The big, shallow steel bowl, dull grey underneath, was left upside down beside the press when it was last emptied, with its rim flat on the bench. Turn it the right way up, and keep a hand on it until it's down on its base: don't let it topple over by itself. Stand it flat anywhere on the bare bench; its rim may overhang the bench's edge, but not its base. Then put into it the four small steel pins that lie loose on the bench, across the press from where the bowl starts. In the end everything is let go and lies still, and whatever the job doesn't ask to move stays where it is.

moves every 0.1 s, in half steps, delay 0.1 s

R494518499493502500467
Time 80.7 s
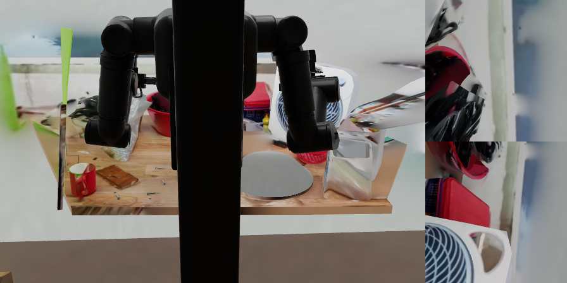C523 R573644728470524592595498531107e569643595 L429643744508525596600502491107e426645607

R487534499486506497467
R473560498473510496475e520496501
R463582498465512497493e523496514
R453602494458512494500
R447612496453516494500
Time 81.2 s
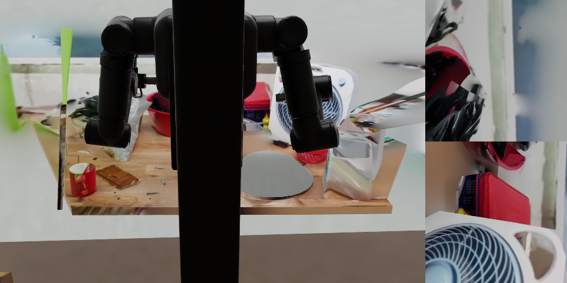C523 R569657727479542588597501523074e571643597 L429643744508525596600502491107e426645607

R442614499452518495500
R442610502452516495500e459508581
R447598503457514497500e463502579
R456586505463514495500
R464562504473510498500
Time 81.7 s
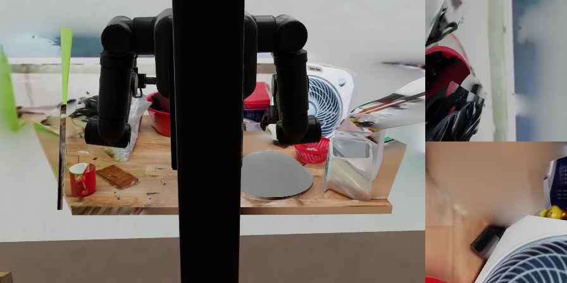C523 R558688725496578563600501505074e562645613 L429643744508525596600502491107e426645607

R470542505481506500500
R491518504492504498500
R494504502e509498506
Re516500502
R506500501
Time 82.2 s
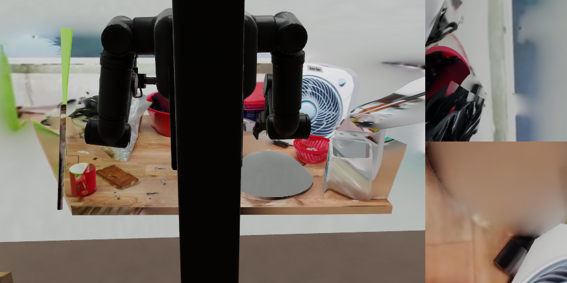C523 R552698725500586551600501499074e556644622 L429643744508525596600502491107e426645607

hold
hold
hold
hold
hold
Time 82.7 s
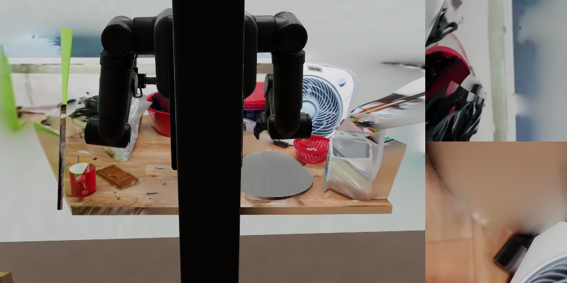C523 R553698725500586551600500500074e556644622 L429643744508525596600502491107e426645607

hold
hold
R497522499496500500500
R495546496491498501500
R493568485488498500500
R491580479486498500500
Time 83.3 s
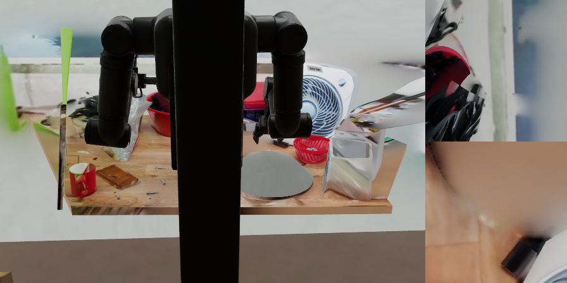C523 R552702725499588548600501500074e557644623 L429643744508525596600502491107e426645607

R494558454488498500500e524502482
R498526437e532506453
R508512424
R503510415
R502512411
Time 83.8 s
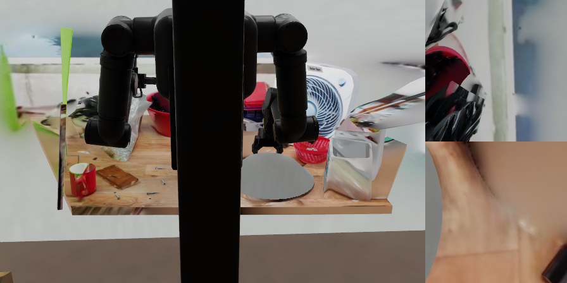C523 R551712713499590544600501501074e561645614 L429643744508525596600502491107e426645607

R500512412e527498428
R500510412e534492428
R508510412
R503510412
R503510412
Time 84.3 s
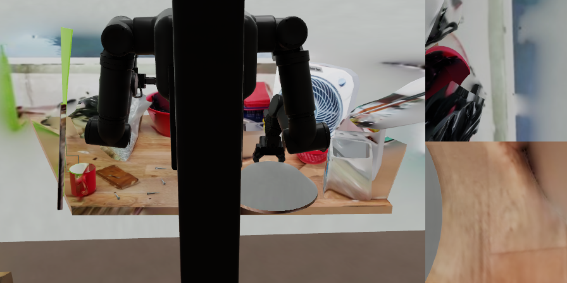C523 R551712694499590544600501501074e566644596 L429643744508525596600502491107e426645607

R503484427502508503500e522478427
R504460443507514507500e520474423
R507422460519524514500
R504392466527534520500
R504416433528538529500
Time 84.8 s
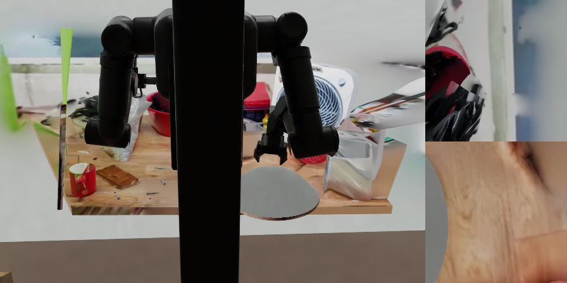C523 R551700682497584553599510488074e567636575 L429643744508525596600502491107e426645607

R507450400527538538500e494384342
R509490363519536540500e498354349
R504508348517532541500
R502518340515532545500
R504516343515532545500e499378439
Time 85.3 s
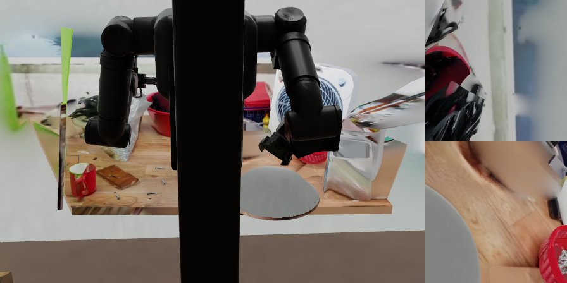C523 R551687658491563577579552467074e560609543 L429643744508525596600502491107e426645607

R504516348515532542500e506404461
R500514348516532544500
R498518356519530545500
R502522366520530542500e501486497
R501550390525526543500
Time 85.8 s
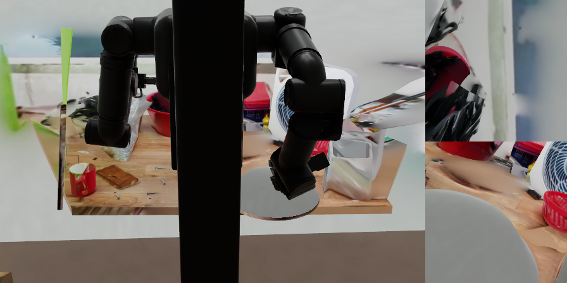C523 R553689623493541591538585465074e558593535 L429643744508525596600502491107e426645607

R497576410531520542500
R500600455533514533500
R501614483532510527500e508662597
R504592507526506519500e513636598
R494566516516498511500
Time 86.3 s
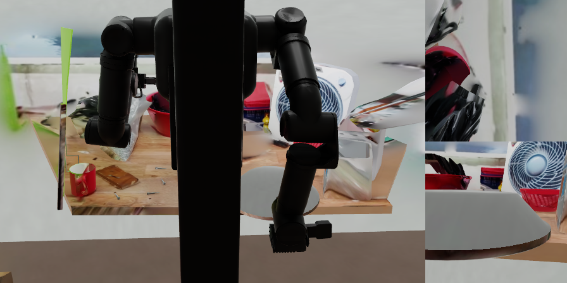C523 R553709605500512599503599488074e558615546 L429643744508525596600502491107e426645607

R496532512508498505500
R498512508
hold
hold
hold
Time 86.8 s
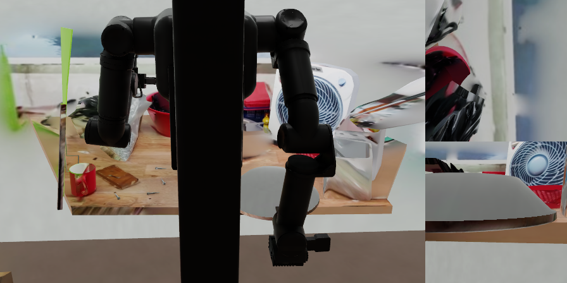C523 R553715607498507600500600493074e558626556 L429643744508525596600502491107e426645607

hold
R497498521503500501500
R497498543504500500500
R498498563
R499498569
R501498564e529508515
R501498557e532510517
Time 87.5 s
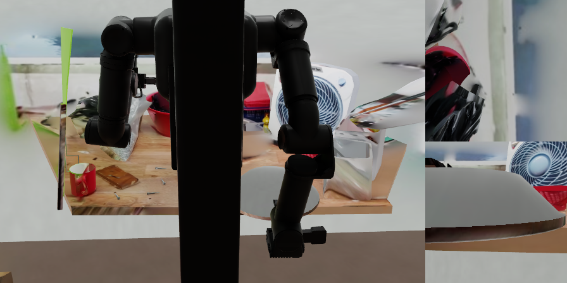C523 R553715619499506600500600494074e559627557 L429643744508525596600502491107e426645607

R492498531
R495496510
R502500499
hold
hold
R502502499500502500460
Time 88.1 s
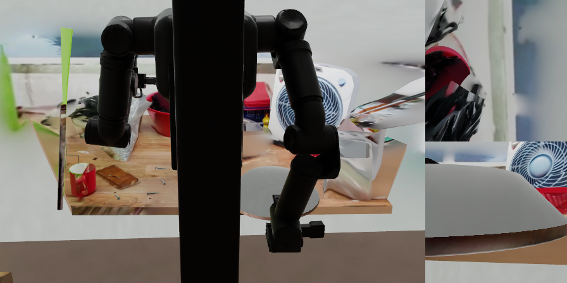C523 R552715625498504600500600496074e563628559 L429643744508525596600502491107e426645607

R502502499500502500460
R500500500500500500460
R499498503500500500460
R500502500500500500460
R501502497500500500460
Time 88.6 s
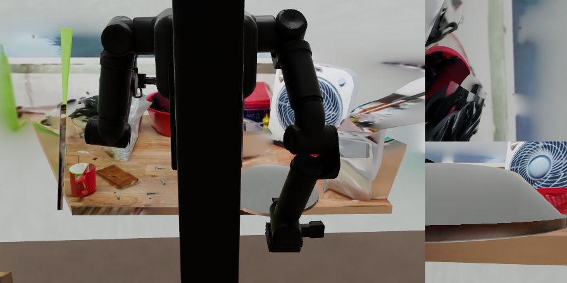C523 R552714625499504600500600496044e562628559 L429643744508525596600502491107e426645607

R501502497500500500460
hold
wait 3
R500478504
R500454512
R500418519
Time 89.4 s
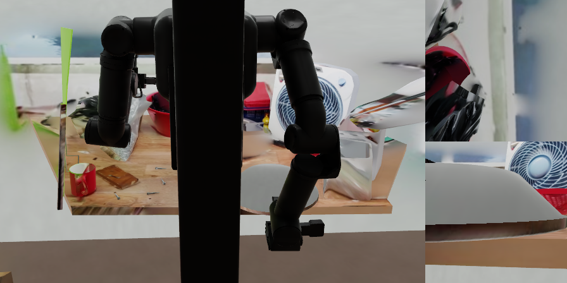C523 R552714626499505600500600495043e563627558 L429643744508525596600502491107e426645607

R500394526500500500461e555428448
R501382535503500501464e560426457
R494384539504498502469
R494388549503498501473
R498390556501500502477
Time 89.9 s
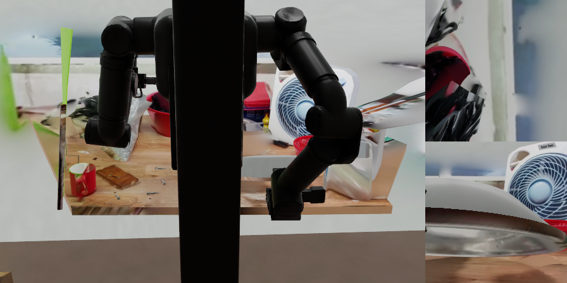C523 R552690634499505600501600495024e573611547 L429643744508525596600502491107e426645607

R498386560499498498479
R498382563497496495482
R496374564495494492485
R493370566491492489487
R483386563483484478490
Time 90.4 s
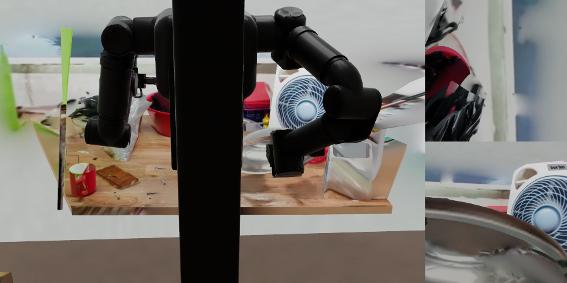C523 R551660651496513599507599487009e583596543 L429643744508525596600502491107e426645607

R478404559477476465493
R475432550480472461494
R469452541483470459494
R468468535482470457494
R469468537484468456494
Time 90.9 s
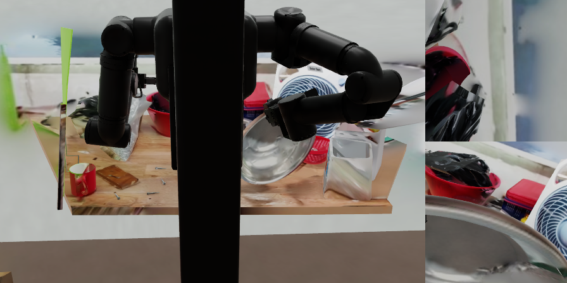C523 R546649661484541590540586468007e595589547 L429643744508525596600502491107e426645607

R471470536486466456494
R470474531490464459494
R470486524491460460494
R470494517493458459494e564528611
R475504506496456460494
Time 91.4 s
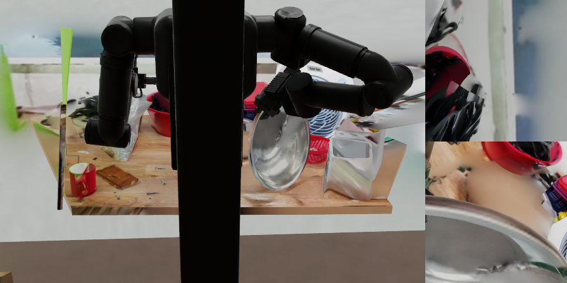C523 R539651664482569570583549474007e611596567 L429643744508525596600502491107e426645607

R475514497497454462494
R480526487497454462494
R483534485498452463494
R486540478501452464494
R492542477503452465494
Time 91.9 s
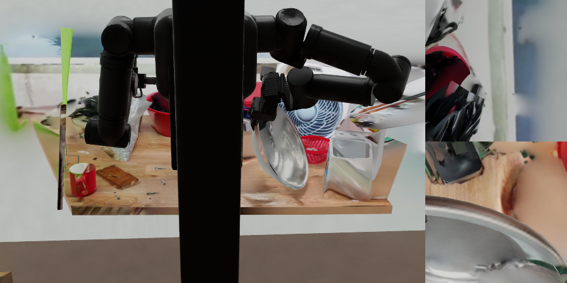C523 R536660659483580557598517506007e620599588 L429643744508525596600502491107e426645607

R498542471508452464494
R502544470511452465494
R507548462514452467494
R511550457517452468494
R517552453514452467494
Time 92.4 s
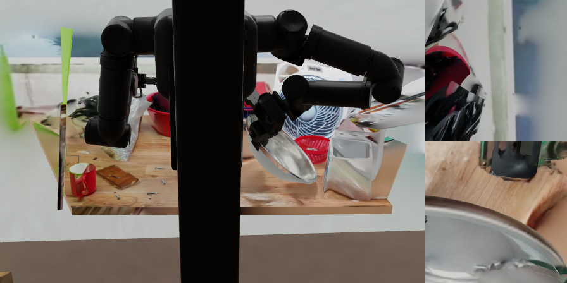C523 R538676649488581557583477550007e621602596 L429643744508525596600502491107e426645607

R518552450513452468494
R526548462514450467494
R528548463513452465494
R534546468513454465494
R534546471512454464494
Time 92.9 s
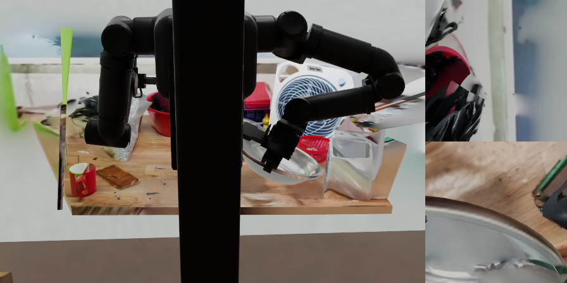C523 R547690638487578562542448575007e621601597 L429643744508525596600502491107e426645607

R539546475511454462494
R536544479512454464494
R529538486510462472494
R520532490508472478494
R508526497505484490494
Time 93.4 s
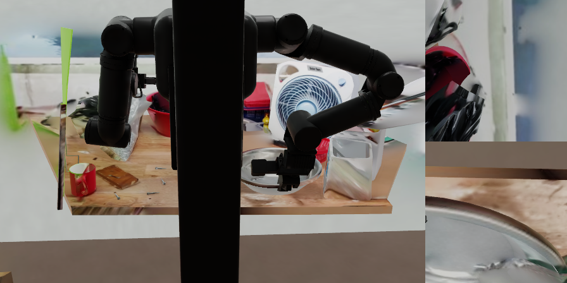C523 R556702631488577563495436577007e620603599 L429643744508525596600502491107e426645607

R497524502504494500494
R493522507
R491518508
R494510506
R498504504
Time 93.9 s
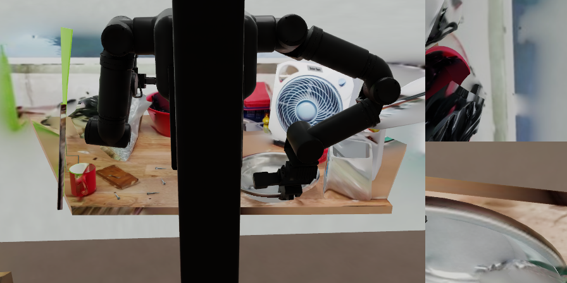C523 R557709630486575565487434574007e618607598 L429643744508525596600502491107e426645607

hold
hold
hold
hold
hold
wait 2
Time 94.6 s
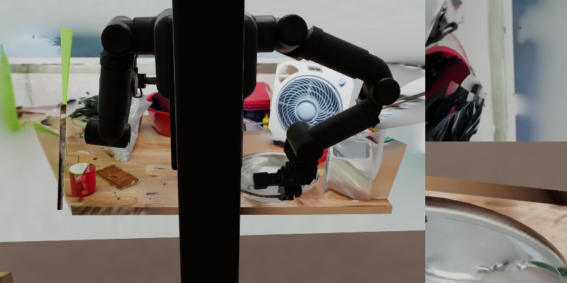C523 R557709630486575565487434574007e618607598 L429643744508525596600502491107e426645607

hold
R500500500500500500540 L504514481495508503460
R500500500500500500540 L508528461491514508460
R500498500500500500540 L510546441485520514460e432486453
R500498500500500500539 L514554429481524515460e420480449
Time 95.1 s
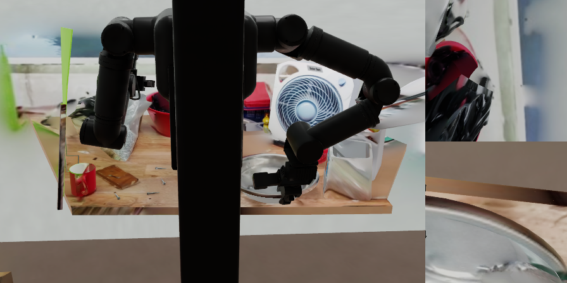C523 R557709630486575564487434574040e618607598 L431646739514530594599505484072e422644603

R503484486500500500527 L513568413478530521468
R506470472500500500514 L519576400476536522481
R510440449499498506500 L518586391472538523494
R516418435499496510500 L519586388472538523500
R522400438501488521500 L519584388473538525500
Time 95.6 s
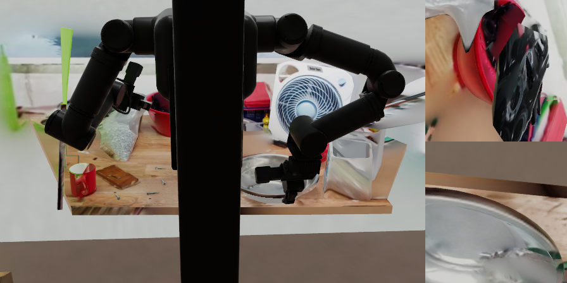C523 R558700625484573566489432573073e621600599 L436664716534552579587515453035e402636590

R524390449503482531500 L520584387473538525500
R531400466503480534500 L520582387472540523500
R526410478503478534500 L520582387472540523500
R523436488505484523500 L520580390475538523500
R520460490503490515500 L523580388474540522500
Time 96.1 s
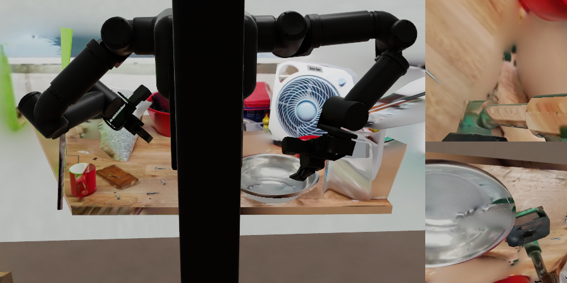C523 R562674617453560565500426568073e628573612 L441684688542576550562516423035e387624585

R509482492500494507500 L523578388474540522500
R507496496 L518574395474538522500
L514564410477532520500
L512554426482528516500
L512544440484522512500
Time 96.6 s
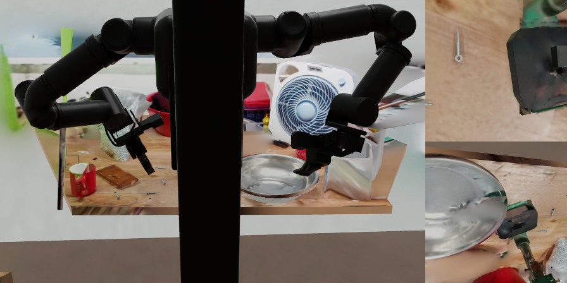C523 R564670616448557564501426567073e628568615 L446703661538591517531505405035e381618589

L509538451488518510500
L504520476494510506500
L503506493
hold
hold
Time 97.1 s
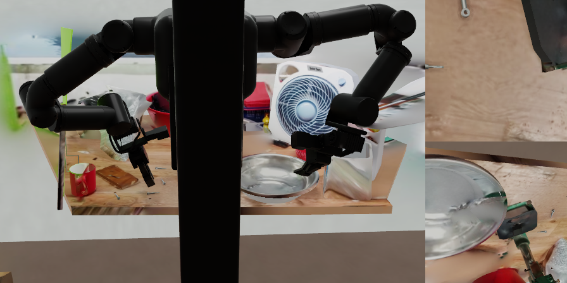C523 R564670616448557563500426567073e628568615 L447709653534594507521500402035e382620593

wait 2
L507516503498500508500
L513532506496502519500
L523534506496502517500
L523532509498502511500
L510530505497502507500
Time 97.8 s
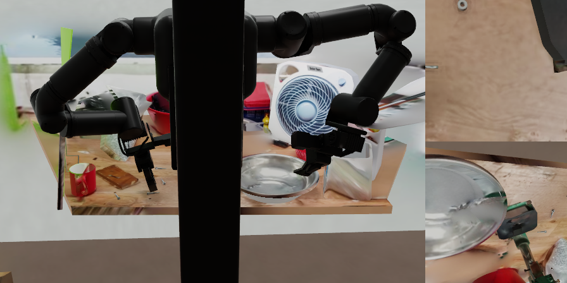C523 R564670616448557563500426567073e628568615 L449714654524597505520500402035e386625596

L506524506
L502512503
L501504502
hold
hold
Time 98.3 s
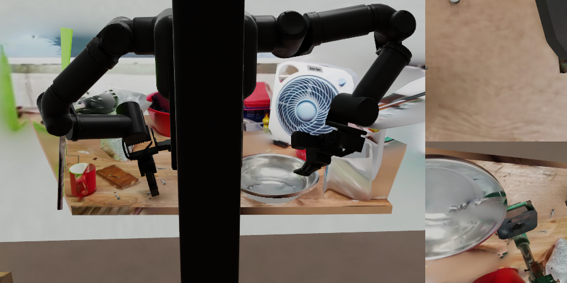C523 R564670616448557563500426567073e628568615 L450719654521598503519499402035e390628599

L500500500503500501465
L500500500503500501465
L502500496500500500478
hold
hold
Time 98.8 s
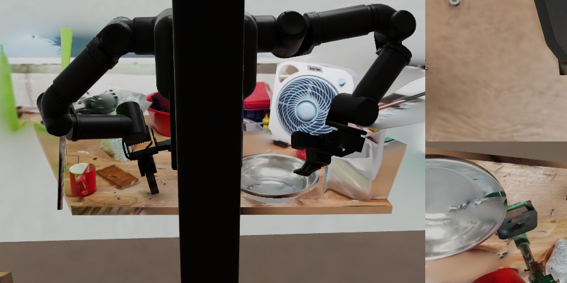C523 R564670616448557563500426567073e628568615 L450719655520598504519500402005e389627598

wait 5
L502484499501500490496
L503466501503500482496
L512436500507502470496
L533414493509504459496
L560412483507508460496
L586418475507510462496
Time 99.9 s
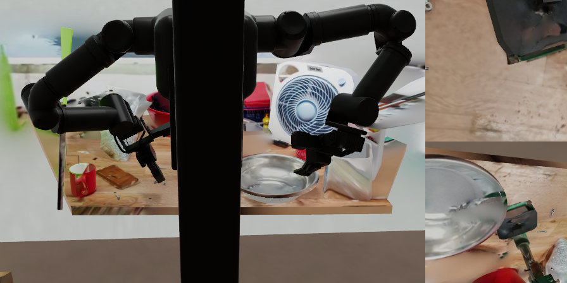C523 R564670616448557563500426567073e628568615 L458705653546589507516499401005e383621592

L614438489507504470496
L624456501505498475496
L642466513506492477496
L639476525504488481496
L644478524504488481496
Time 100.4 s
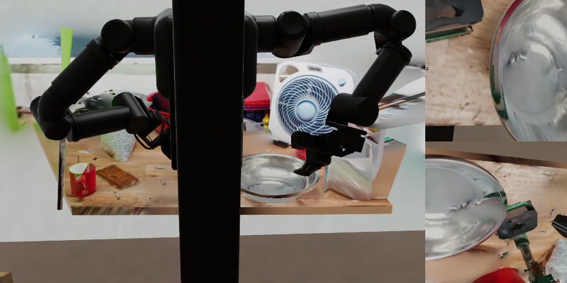C523 R564670616448557563500426567073e628568615 L488692652565575512518501402005e393629589

L640482526505486482496
L640498522502488484496
L637514524502492489496
L618538524501494497496
L602554522
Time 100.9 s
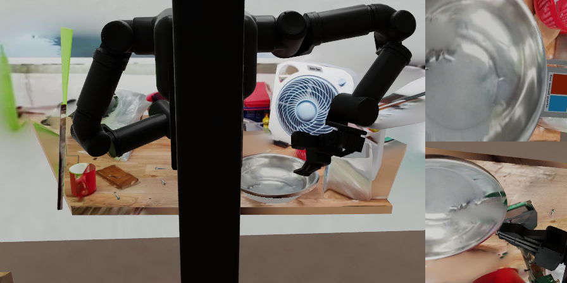C523 R564670616448557563500426567073e628568615 L522693657572566521528500404005e418643593

L582574521499500506496
L566586522498502511496
L545570519497502509496e550502556
L532552517498502508496e534498552
L512526516502502506496
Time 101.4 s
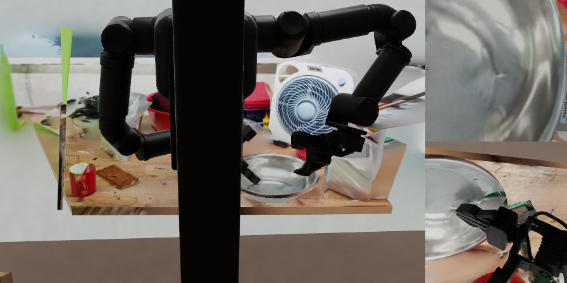C523 R564670616448557563500426567073e628568615 L540712661568571519528499404005e436646602

L505504508
L499500506
L499500506
L499500506
hold
hold
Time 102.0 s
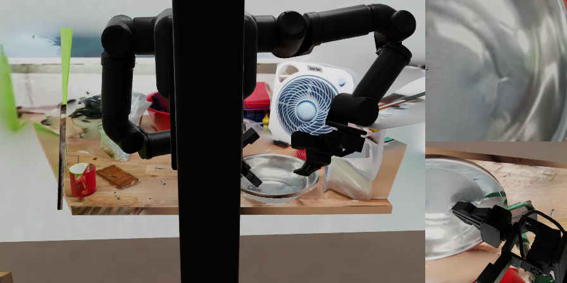C523 R564670616448557563500426567073e628568615 L541714662567572519528500404005e438646606

hold
L500500500500500500530
L500500500500500500530
L500500500500500500522
L500500500500500500506
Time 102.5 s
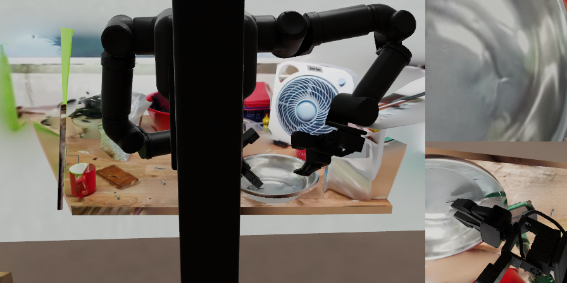C523 R564670616448557563500426567073e628568615 L541714662567572519528500404030e438646606

hold
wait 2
L489480498501500497500
L480460494501500494500
L455430489502498489500
L436410482503496486500
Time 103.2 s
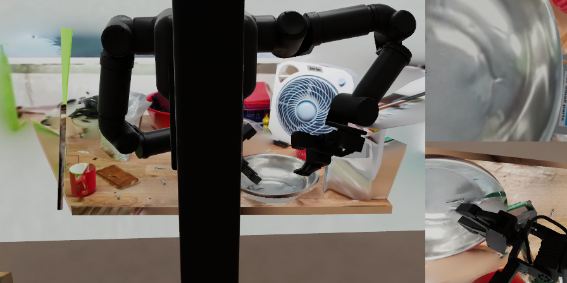C523 R564670616448557563500426567073e628568615 L538707662569570520528500404033e433646603

L408416478502490492500e400482452
L390428473500484496500e399474443
L372460475498480504500
L366486472492478510500
L363506472490474514500
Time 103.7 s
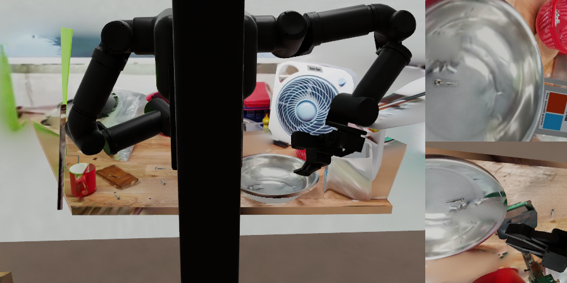C523 R564670616448557563500426567073e628568615 L516690658570566529538500407033e412641592

L362514474491472515500
L362520470488468515500
L361522473487464513500
L361526473484456512500
L362528474483448511500
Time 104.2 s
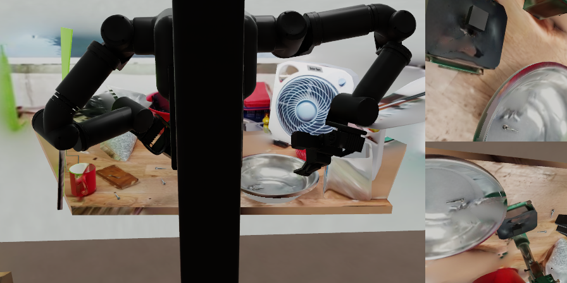C523 R564670616448557563500426567073e628568615 L477693654549577541565498424033e400629571

L371530476482438509500
L373532477481428507500
L387532480479424504500
L394532483481422503500
L398530489482422502500
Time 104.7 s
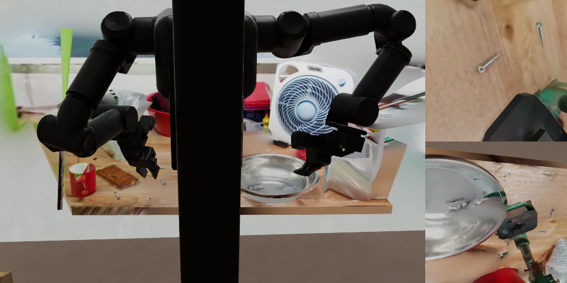C523 R564670616448557563500426567073e628568615 L448700650520586547595496469033e413624552

L397532488482420502500
L407526496485428503500e597534528
L418524498488436500500e529528534
L432516501492454503500
L448512497493470504500
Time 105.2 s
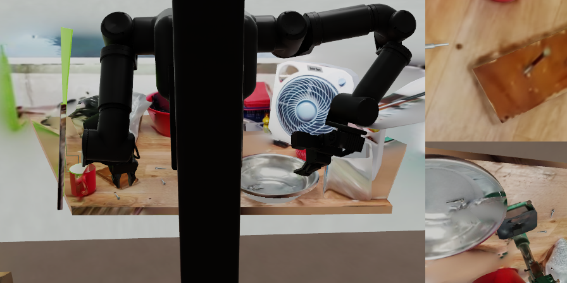C523 R564670616448557563500426567073e628568615 L424707647489593536594497534033e438631553

L479506501496484500500
L491502501
Le492498498
hold
hold
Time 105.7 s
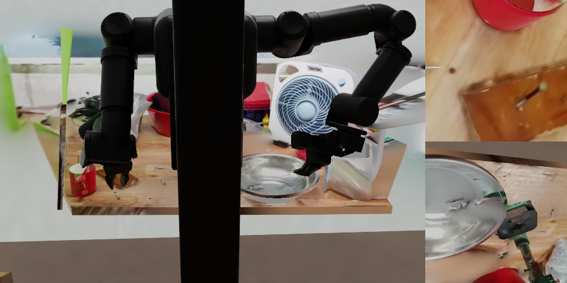C523 R564670616448557563500426567073e628568615 L418709648484593532588500547033e438633556

hold
hold
hold
hold
hold
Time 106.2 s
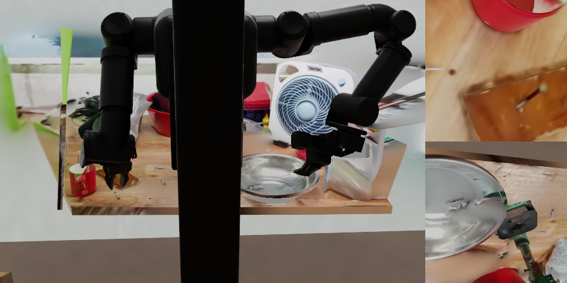C523 R564670616448557563500426567073e628568615 L417709647483593531588500547033e437633556

hold
L495516508492498495500
L493530514485496491500
L487530528487496491500e478534559
L487530528491496494500e470524550
L486528516494498499500
L493522512
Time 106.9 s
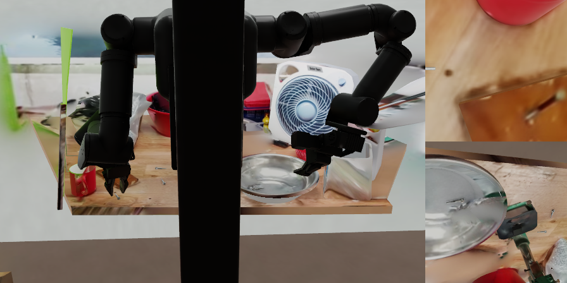C523 R564670616448557563500426567073e628568615 L416717649489597520587500549033e434639566

L500512507e477498501
L499502506e480498499
L497500499
hold
hold
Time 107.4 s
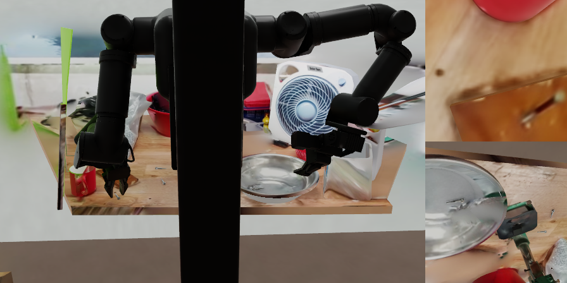C523 R564670616448557563500426567073e628568615 L416719650489597520587500549033e431639567

hold
hold
L498500501500500500467
L498500501500500500467
L498500501500500500479
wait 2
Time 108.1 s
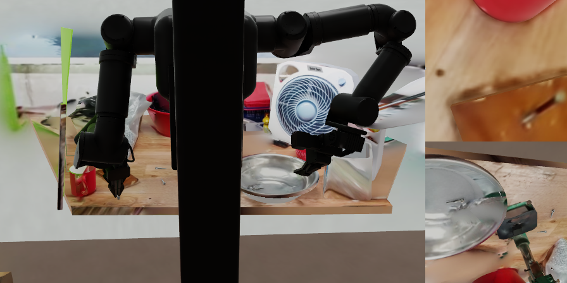C523 R564670616448557563500426567073e628568615 L416719650489597520587500549005e431639567

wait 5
L500484500508500505496
L500468500515500509496
L526448495525516510496
L549434495531532511496e424426411
L581448486522558505496e389424438
L606468480512578500496
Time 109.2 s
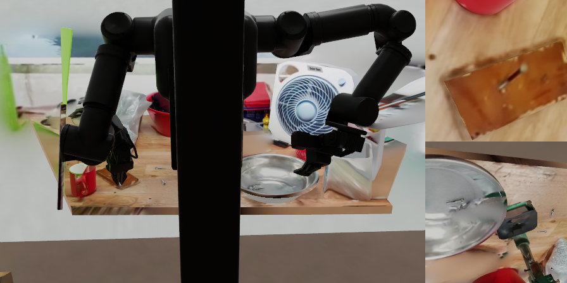C523 R564670616448557563500426567073e628568615 L421707653487590542594498535005e422629555

L608470487512580500496
L611470491512578497496
L613470491512578497496
L612468497513578499496
L620466501516576495496
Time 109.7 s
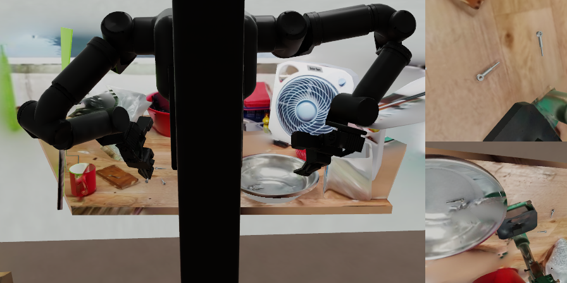C523 R564670616448557563500426567073e628568615 L449700650522584549594496465005e396620561

L629466505516572492496
L636468508515562490496
L636468512514552489496
L638472516513542487496
L641476516513536487496
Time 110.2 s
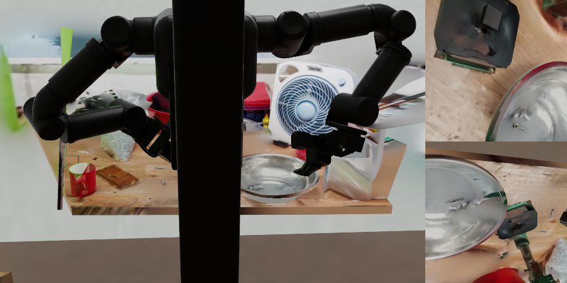C523 R564670616448557563500426567073e628568615 L481693651553576537560498420005e391626581

L645476514512532485496
L643478515511528484496
L641496516507526486496
L638512516505524490496
L621534518503520498496
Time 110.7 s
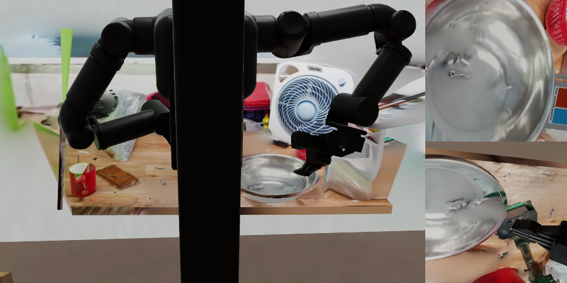C523 R564670616448557563500426567073e628568615 L516692654569567527537499407005e407639597

L603552517503516501496
L584568515500510504496
L570582512498508511496
L553566509497506509496
L539546508499504506496
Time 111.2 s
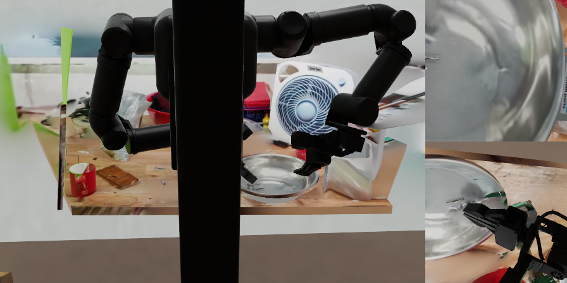C523 R564670616448557563500426567073e628568615 L537709657568571519527500404005e427645610

L519522504
L511504498
L506496498
L506496498
L505496497
L505496497
L505496497
L503498498
hold
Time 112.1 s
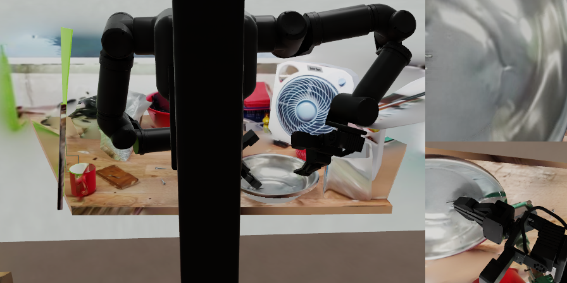C523 R564670616448557563500426567073e628568615 L541714658567572518526500403005e433645612

hold
hold
L502500499500500500530
L500500500500500500530
L500500500500500500522
L500500500500500500506
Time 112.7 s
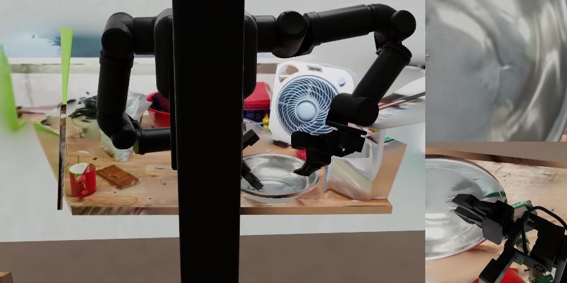C523 R564670616448557563500426567073e628568615 L541714658567572518526500403030e433645612

hold
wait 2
L489480498501498497500
L480458494501498494500
L453430490502496492500
L432408487502492489500
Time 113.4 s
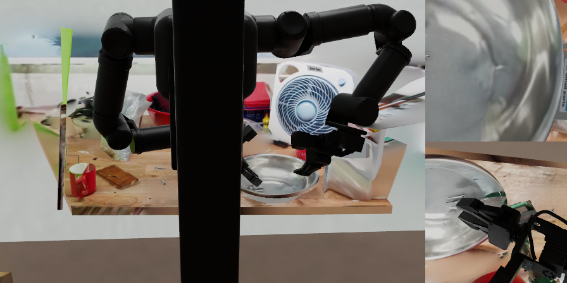C523 R564670616448557563500426567073e628568615 L538707657569569519526500403033e427644610

L404414483502486492500
L385430481500482496500
L367464481495478503500
L359490484492476510500
L354510484491472515500
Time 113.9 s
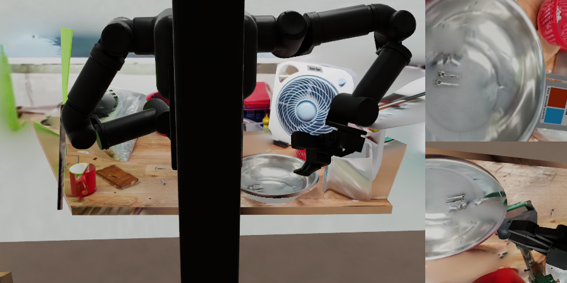C523 R564670616448557563500426567073e628568615 L512689654568567530540499408033e404638596

L355518486489470516500
L359526491486462516500
L360528500485454517500
L379532511480440513500
L395536525479430511500
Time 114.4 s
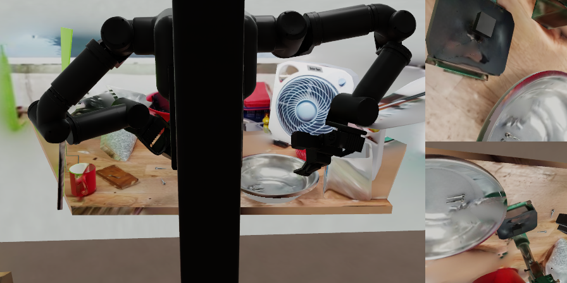C523 R564670616448557563500426567073e628568615 L476694654545579542570498429033e395628580

L427536538478424507500
L448538545477420505500
L469534551479420501500
L476532556481420500500
L481528555481424500500
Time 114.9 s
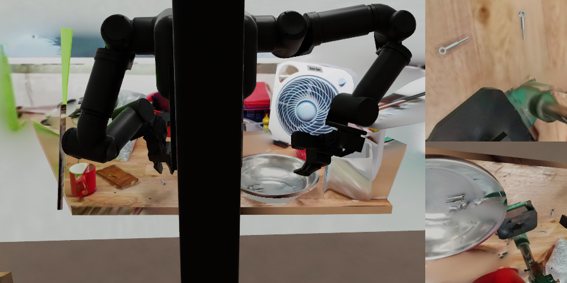C523 R564670616448557563500426567073e628568615 L459704665507590544600497491033e424639570

L486526552483430499500
L485520543488448500500
L483518530492468503500
L494508516498484501500
L502502506
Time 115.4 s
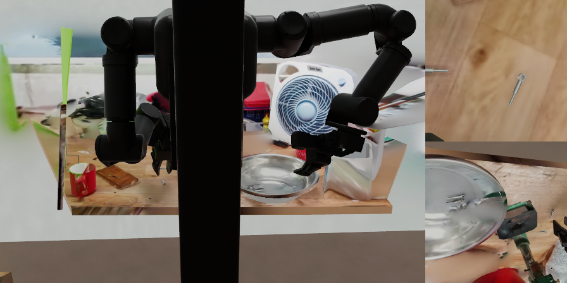C523 R564670616448557563500426567073e628568615 L455709674487594532593500537033e441644580

Le491502504
Le491502504
hold
hold
hold
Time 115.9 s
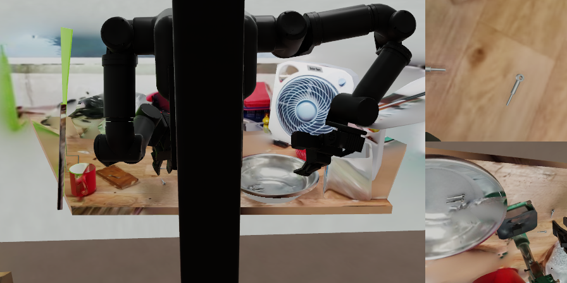C523 R564670616448557563500426567073e628568615 L455709674487594532592500539033e440644582

hold
L498516508491504497500
L494532516481506493500
L486532526484502494500
L488530526487502494500e461506558
L493528514493502497500e451502539
L487526509
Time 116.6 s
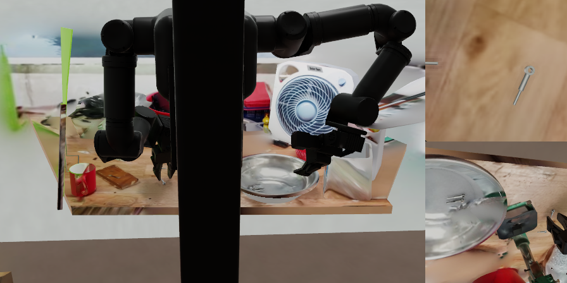C523 R564670616448557563500426567073e628568615 L454717677494598520593499536033e437646592

L497514499
hold
hold
hold
L500500500498500501467
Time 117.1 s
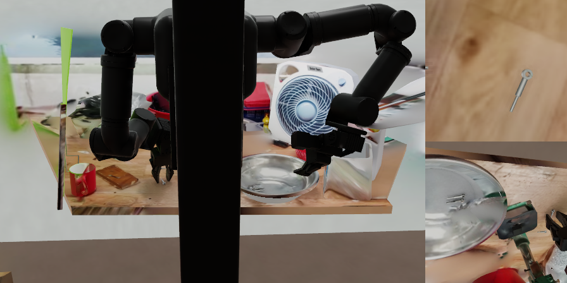C523 R564670616448557563500426567073e628568615 L454719678493598520594499535033e434646594

L500500500498500501467
L503500501499500498479
L502498499
L502500499
hold
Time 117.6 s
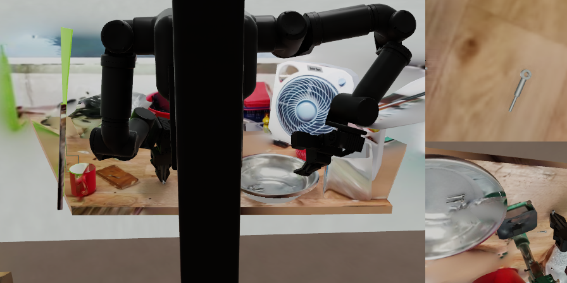C523 R564670616448557563500426567073e628568615 L453719678493598520594500535005e433646593

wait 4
L500482500509500503496
L498464501519500507496
L510446482529520508496
L516434466535538506496e395470429
L524448442527558502496e362456444
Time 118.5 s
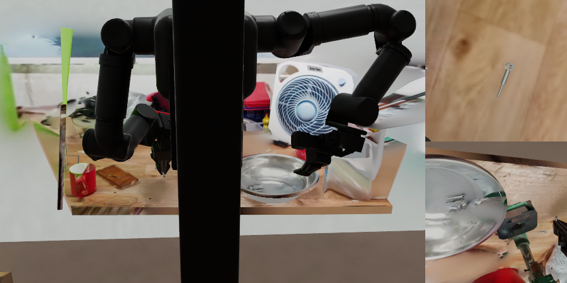C523 R564670616448557563500426567073e628568615 L454711679491594533595498531005e431645587

L529464427517576501496
L527470423514580500496
L526468426516580499496
L542468428516580499496
L558468432515578497496
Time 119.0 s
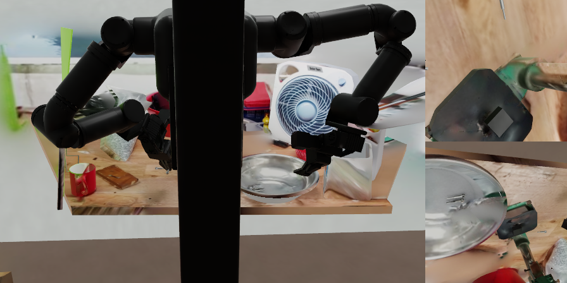C523 R564670616448557563500426567073e628568615 L462699664521585549595495468005e396630580

L584468449516570492496
L601470461517564489496
L621472474513554487496
L633474488512544485496
L641478502512534485496
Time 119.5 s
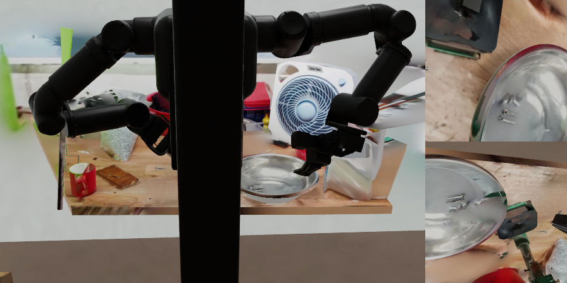C523 R564670616448557563500426567073e628568615 L485692651554576536558498419005e386625591

L641482505510530486496
L642496506509528487496
L640510510508526490496e597550552
L624536511504520495496e600542545
L606556510500514500496
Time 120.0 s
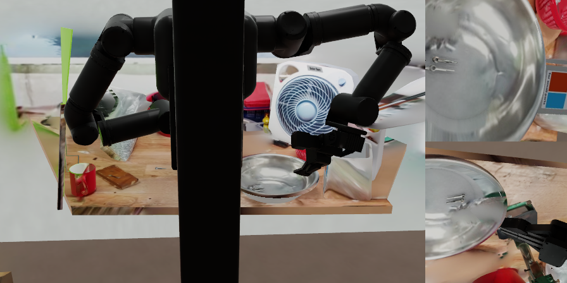C523 R564670616448557563500426567073e628568615 L524692651571566524532500405005e408639606

L581578512498512508496
L571586514498510511496
L551572512499506510496
L534554509500502507496
L517528504
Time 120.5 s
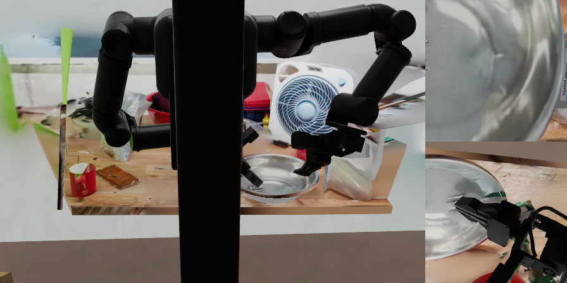C523 R564670616448557563500426567073e628568615 L542710654568571517525500403005e429644615

L504508500
hold
hold
L501500502501502502530
L501500502501502502530
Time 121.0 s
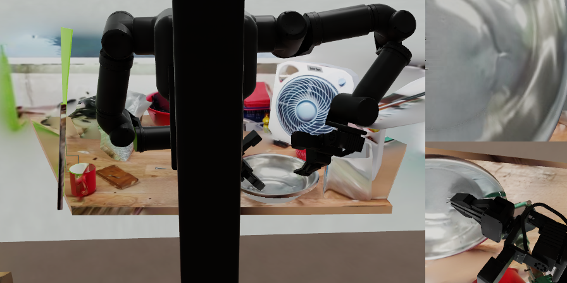C523 R564670616448557563500426567073e628568615 L543713654568572517524500403008e432644615

L500500500500500500522
L499502498500500500506
hold
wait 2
L490482495501498497500
L480464494501496494500
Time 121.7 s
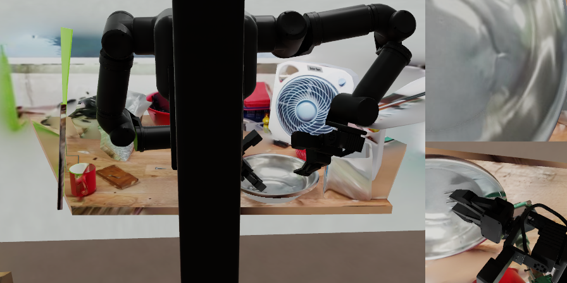C523 R564670616448557563500426567073e628568615 L543712655568572517524500403033e432644616

L460432490502492489500
L442408487503488486500
L413414482502480489500
L393428481502474492500
L378462476498470497500
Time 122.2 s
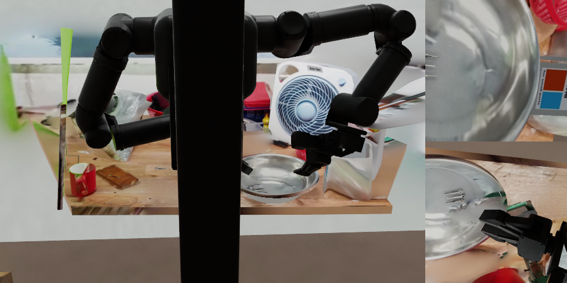C523 R564670616448557563500426567073e628568615 L528694652571565528536501407033e413641605

L370486479496468500500
L366508479493466504500
L365518482493462507500
L365522489490456506500
L367522497488452503500
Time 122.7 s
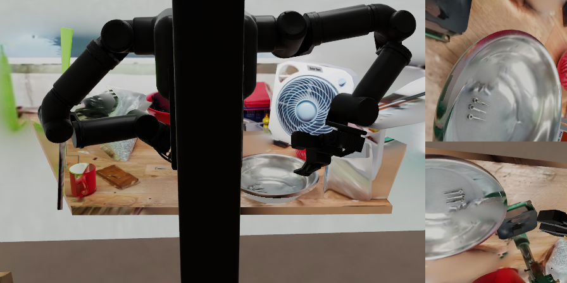C523 R564670616448557563500426567073e628568615 L494692649557567547564499423033e392629586

L372524516484442498500
L377526527483434496500
L392524543481430493500e524496442
L410522553481428489500e548518445
L424518563481426486500
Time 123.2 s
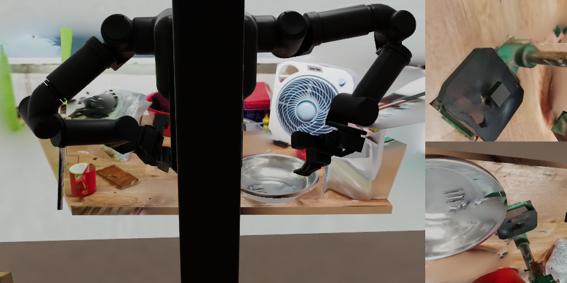C523 R564670616448557563500426567073e628568615 L464698657528574561595488472033e390622573

L432518565482428483500
L446516571481428481500
L455514574478430481500
L472510582476432477500
L481510586475432476500
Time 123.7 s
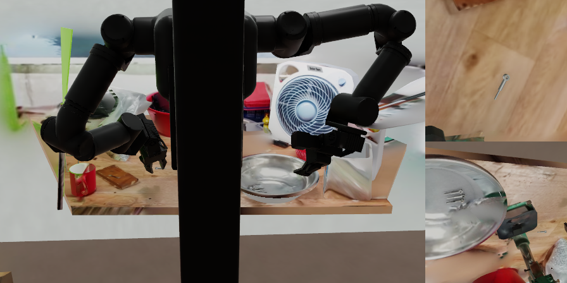C523 R564670616448557563500426567073e628568615 L449704672501585552588475539033e410634571

L499508587474434471500
L509508587472436468500
L519508588471438466500e570530612
L524506589470440465500e556518621
L525504584472446468500
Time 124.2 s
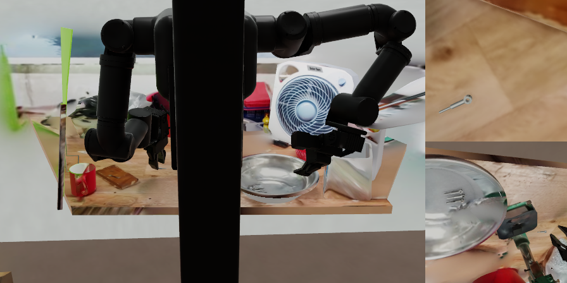C523 R564670616448557563500426567073e628568615 L449709689503597524542477588033e432645591

L526502578476450470500
L521500558483464478500e503492582
L509498544490476488500
L503498524494490494500
L505496511
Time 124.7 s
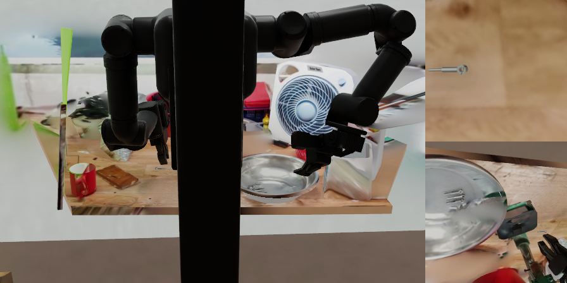C523 R564670616448557563500426567073e628568615 L454711702516598509507489599033e438645612

L500496504
L499498503
L499498503
L499498503
L501498502
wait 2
L491512501493498500500
L481526500486498500500
L479528504487500501500
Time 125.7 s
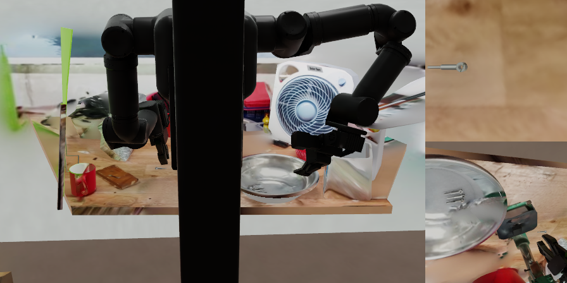C523 R564670616448557563500426567073e628568615 L453713702517598505506493600033e438645615

L482528505491500501500e463490531
L489524502e459492522
L486524500
L496514500
L499504498
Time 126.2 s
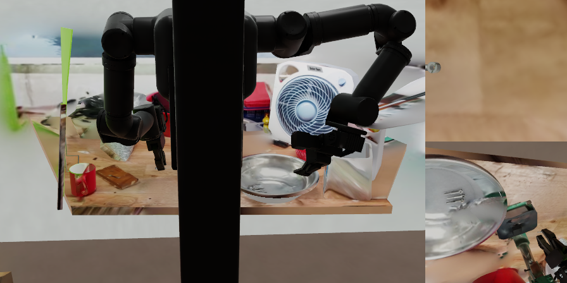C523 R564670616448557563500426567073e628568615 L450719703518598500505499600033e433643620

hold
hold
L500500500500500500467
L500500500500500500467
L500500500500500500479
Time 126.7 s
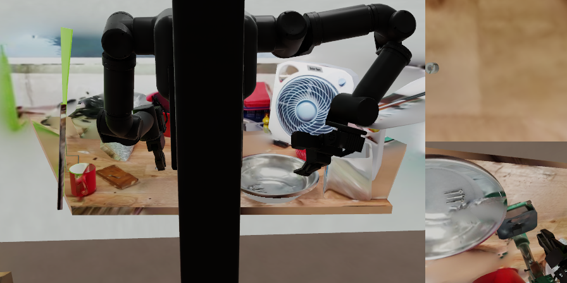C523 R564670616448557563500426567073e628568615 L450719703517598500505499600013e433643620

hold
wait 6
L500484500507500500496
L500466500514500500496
L495452482527516509496
L489444464537528517496e425504410
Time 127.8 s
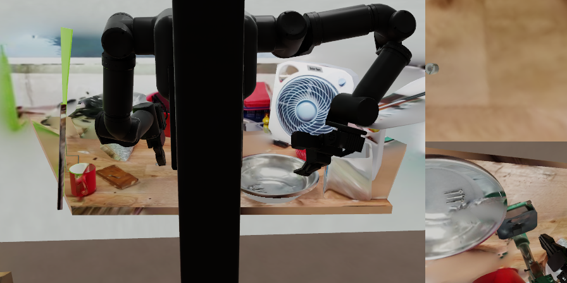C523 R564670616448557563500426567073e628568615 L451715704517598505506494600005e432644617

L487464435534546528496e401492405
L482484416531558537496
L486492412528560537496
L487494413527560538496
L495492415527564535496
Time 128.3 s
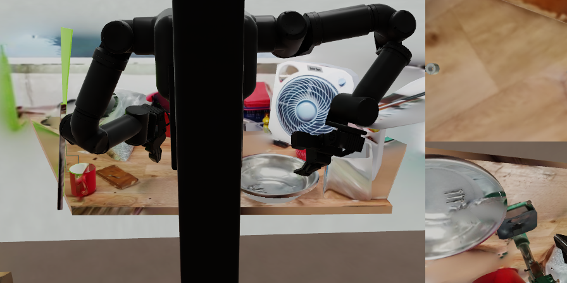C523 R564670616448557563500426567073e628568615 L446705690500593537555469578005e409640594

L506490413526564533496
L518490413524566530496
L532490413522568524496
L541488419521570522496
L552488419517570520496
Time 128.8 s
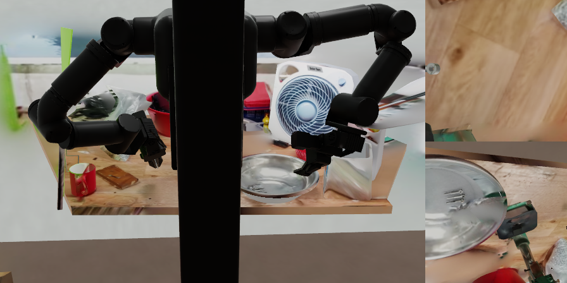C523 R564670616448557563500426567073e628568615 L451701672506580560594476523005e390626582

L565486423518572517496
L572486427517572515496e472470504
L584482434516572514496e486486511
L595478444516572511496
L607476460516566506496
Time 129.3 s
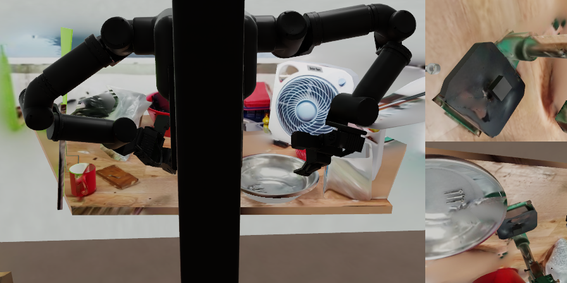C523 R564670616448557563500426567073e628568615 L467698654533573560592490461005e382618583

L616474473514560503496
L628472489512552497496
L635470499510546494496
L639472508509542492496
L638474516509538492496
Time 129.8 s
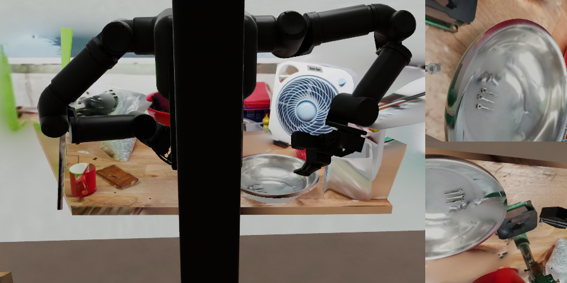C523 R564670616448557563500426567073e628568615 L501692645562567540555498417005e392629594

L633492519507534496496
L632510520503532498496
L615536519502526503496e602538558
L597554521503520505496e600528548
L578572514498512508496
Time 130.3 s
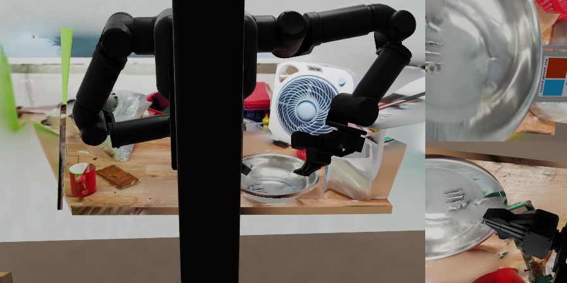C523 R564670616448557563500426567073e628568615 L532697648572566522529500404005e414641610

L564582518499508513496
L547566515499504510496
L535548511500502507496
L518524505
L508504505
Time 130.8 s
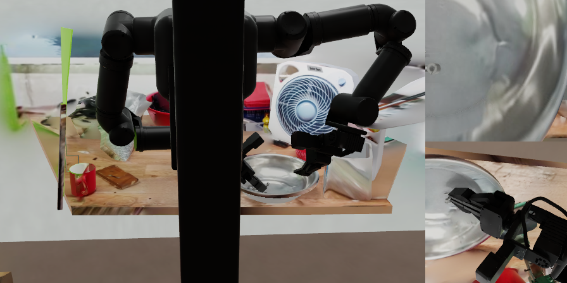C523 R564670616448557563500426567073e628568615 L545713650567572517524500403005e432644617

L502498503
L502498503
L502498503
L502498503
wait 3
L500498500500500500530
L500500500500500500530
L500500500500500500522
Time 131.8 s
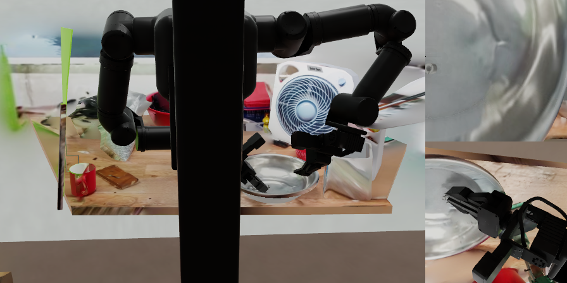C523 R564670616448557563500426567073e628568615 L545714651567572517524500403011e433644617

L500500500500500500506
hold
hold
hold
L492484498501500497500
L483468496501498494500
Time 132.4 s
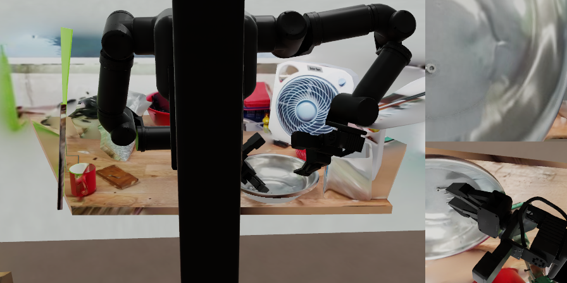C523 R564670616448557563500426567073e628568615 L545714651567572517524500403033e433644617

L469442492502496492500
L458422487501496490500
L453414485501498487500
L452414488503496486500
L460436490502496492500
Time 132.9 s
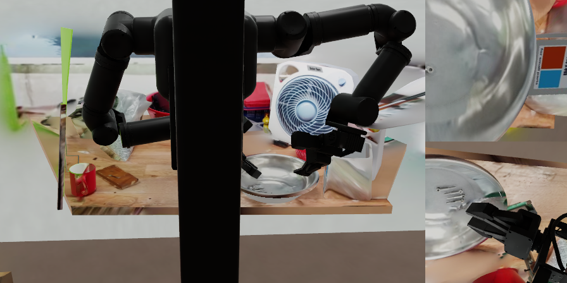C523 R564670616448557563500426567073e628568615 L537695649574565520526501403033e419642614

L472456490501498494500
L487478494
L495496496
hold
hold
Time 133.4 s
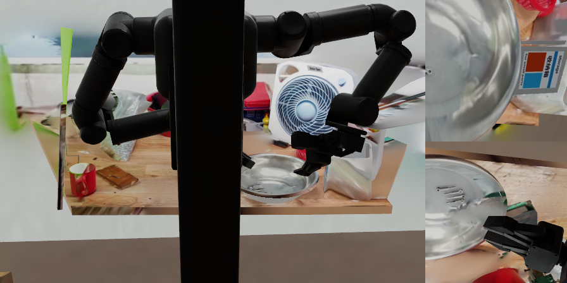C523 R564670616448557563500426567073e628568615 L532687648576562522527501404033e412640611

hold
hold
hold
hold
hold
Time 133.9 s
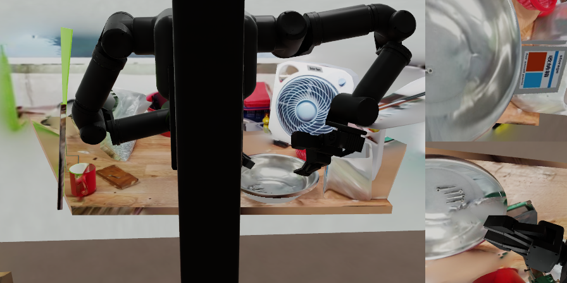C523 R564670616448557563500426567073e628568615 L532687648576562522527501404033e411640611

hold
hold
hold
hold
hold
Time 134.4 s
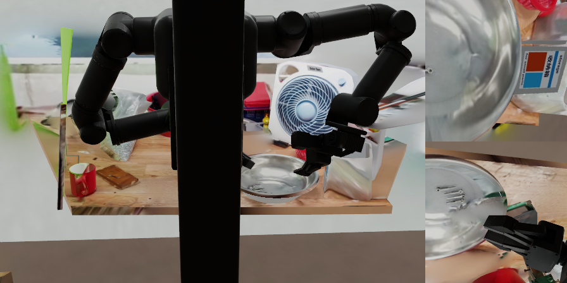C523 R564670616448557563500426567073e628568615 L532687648576562522527501404033e411640611

done
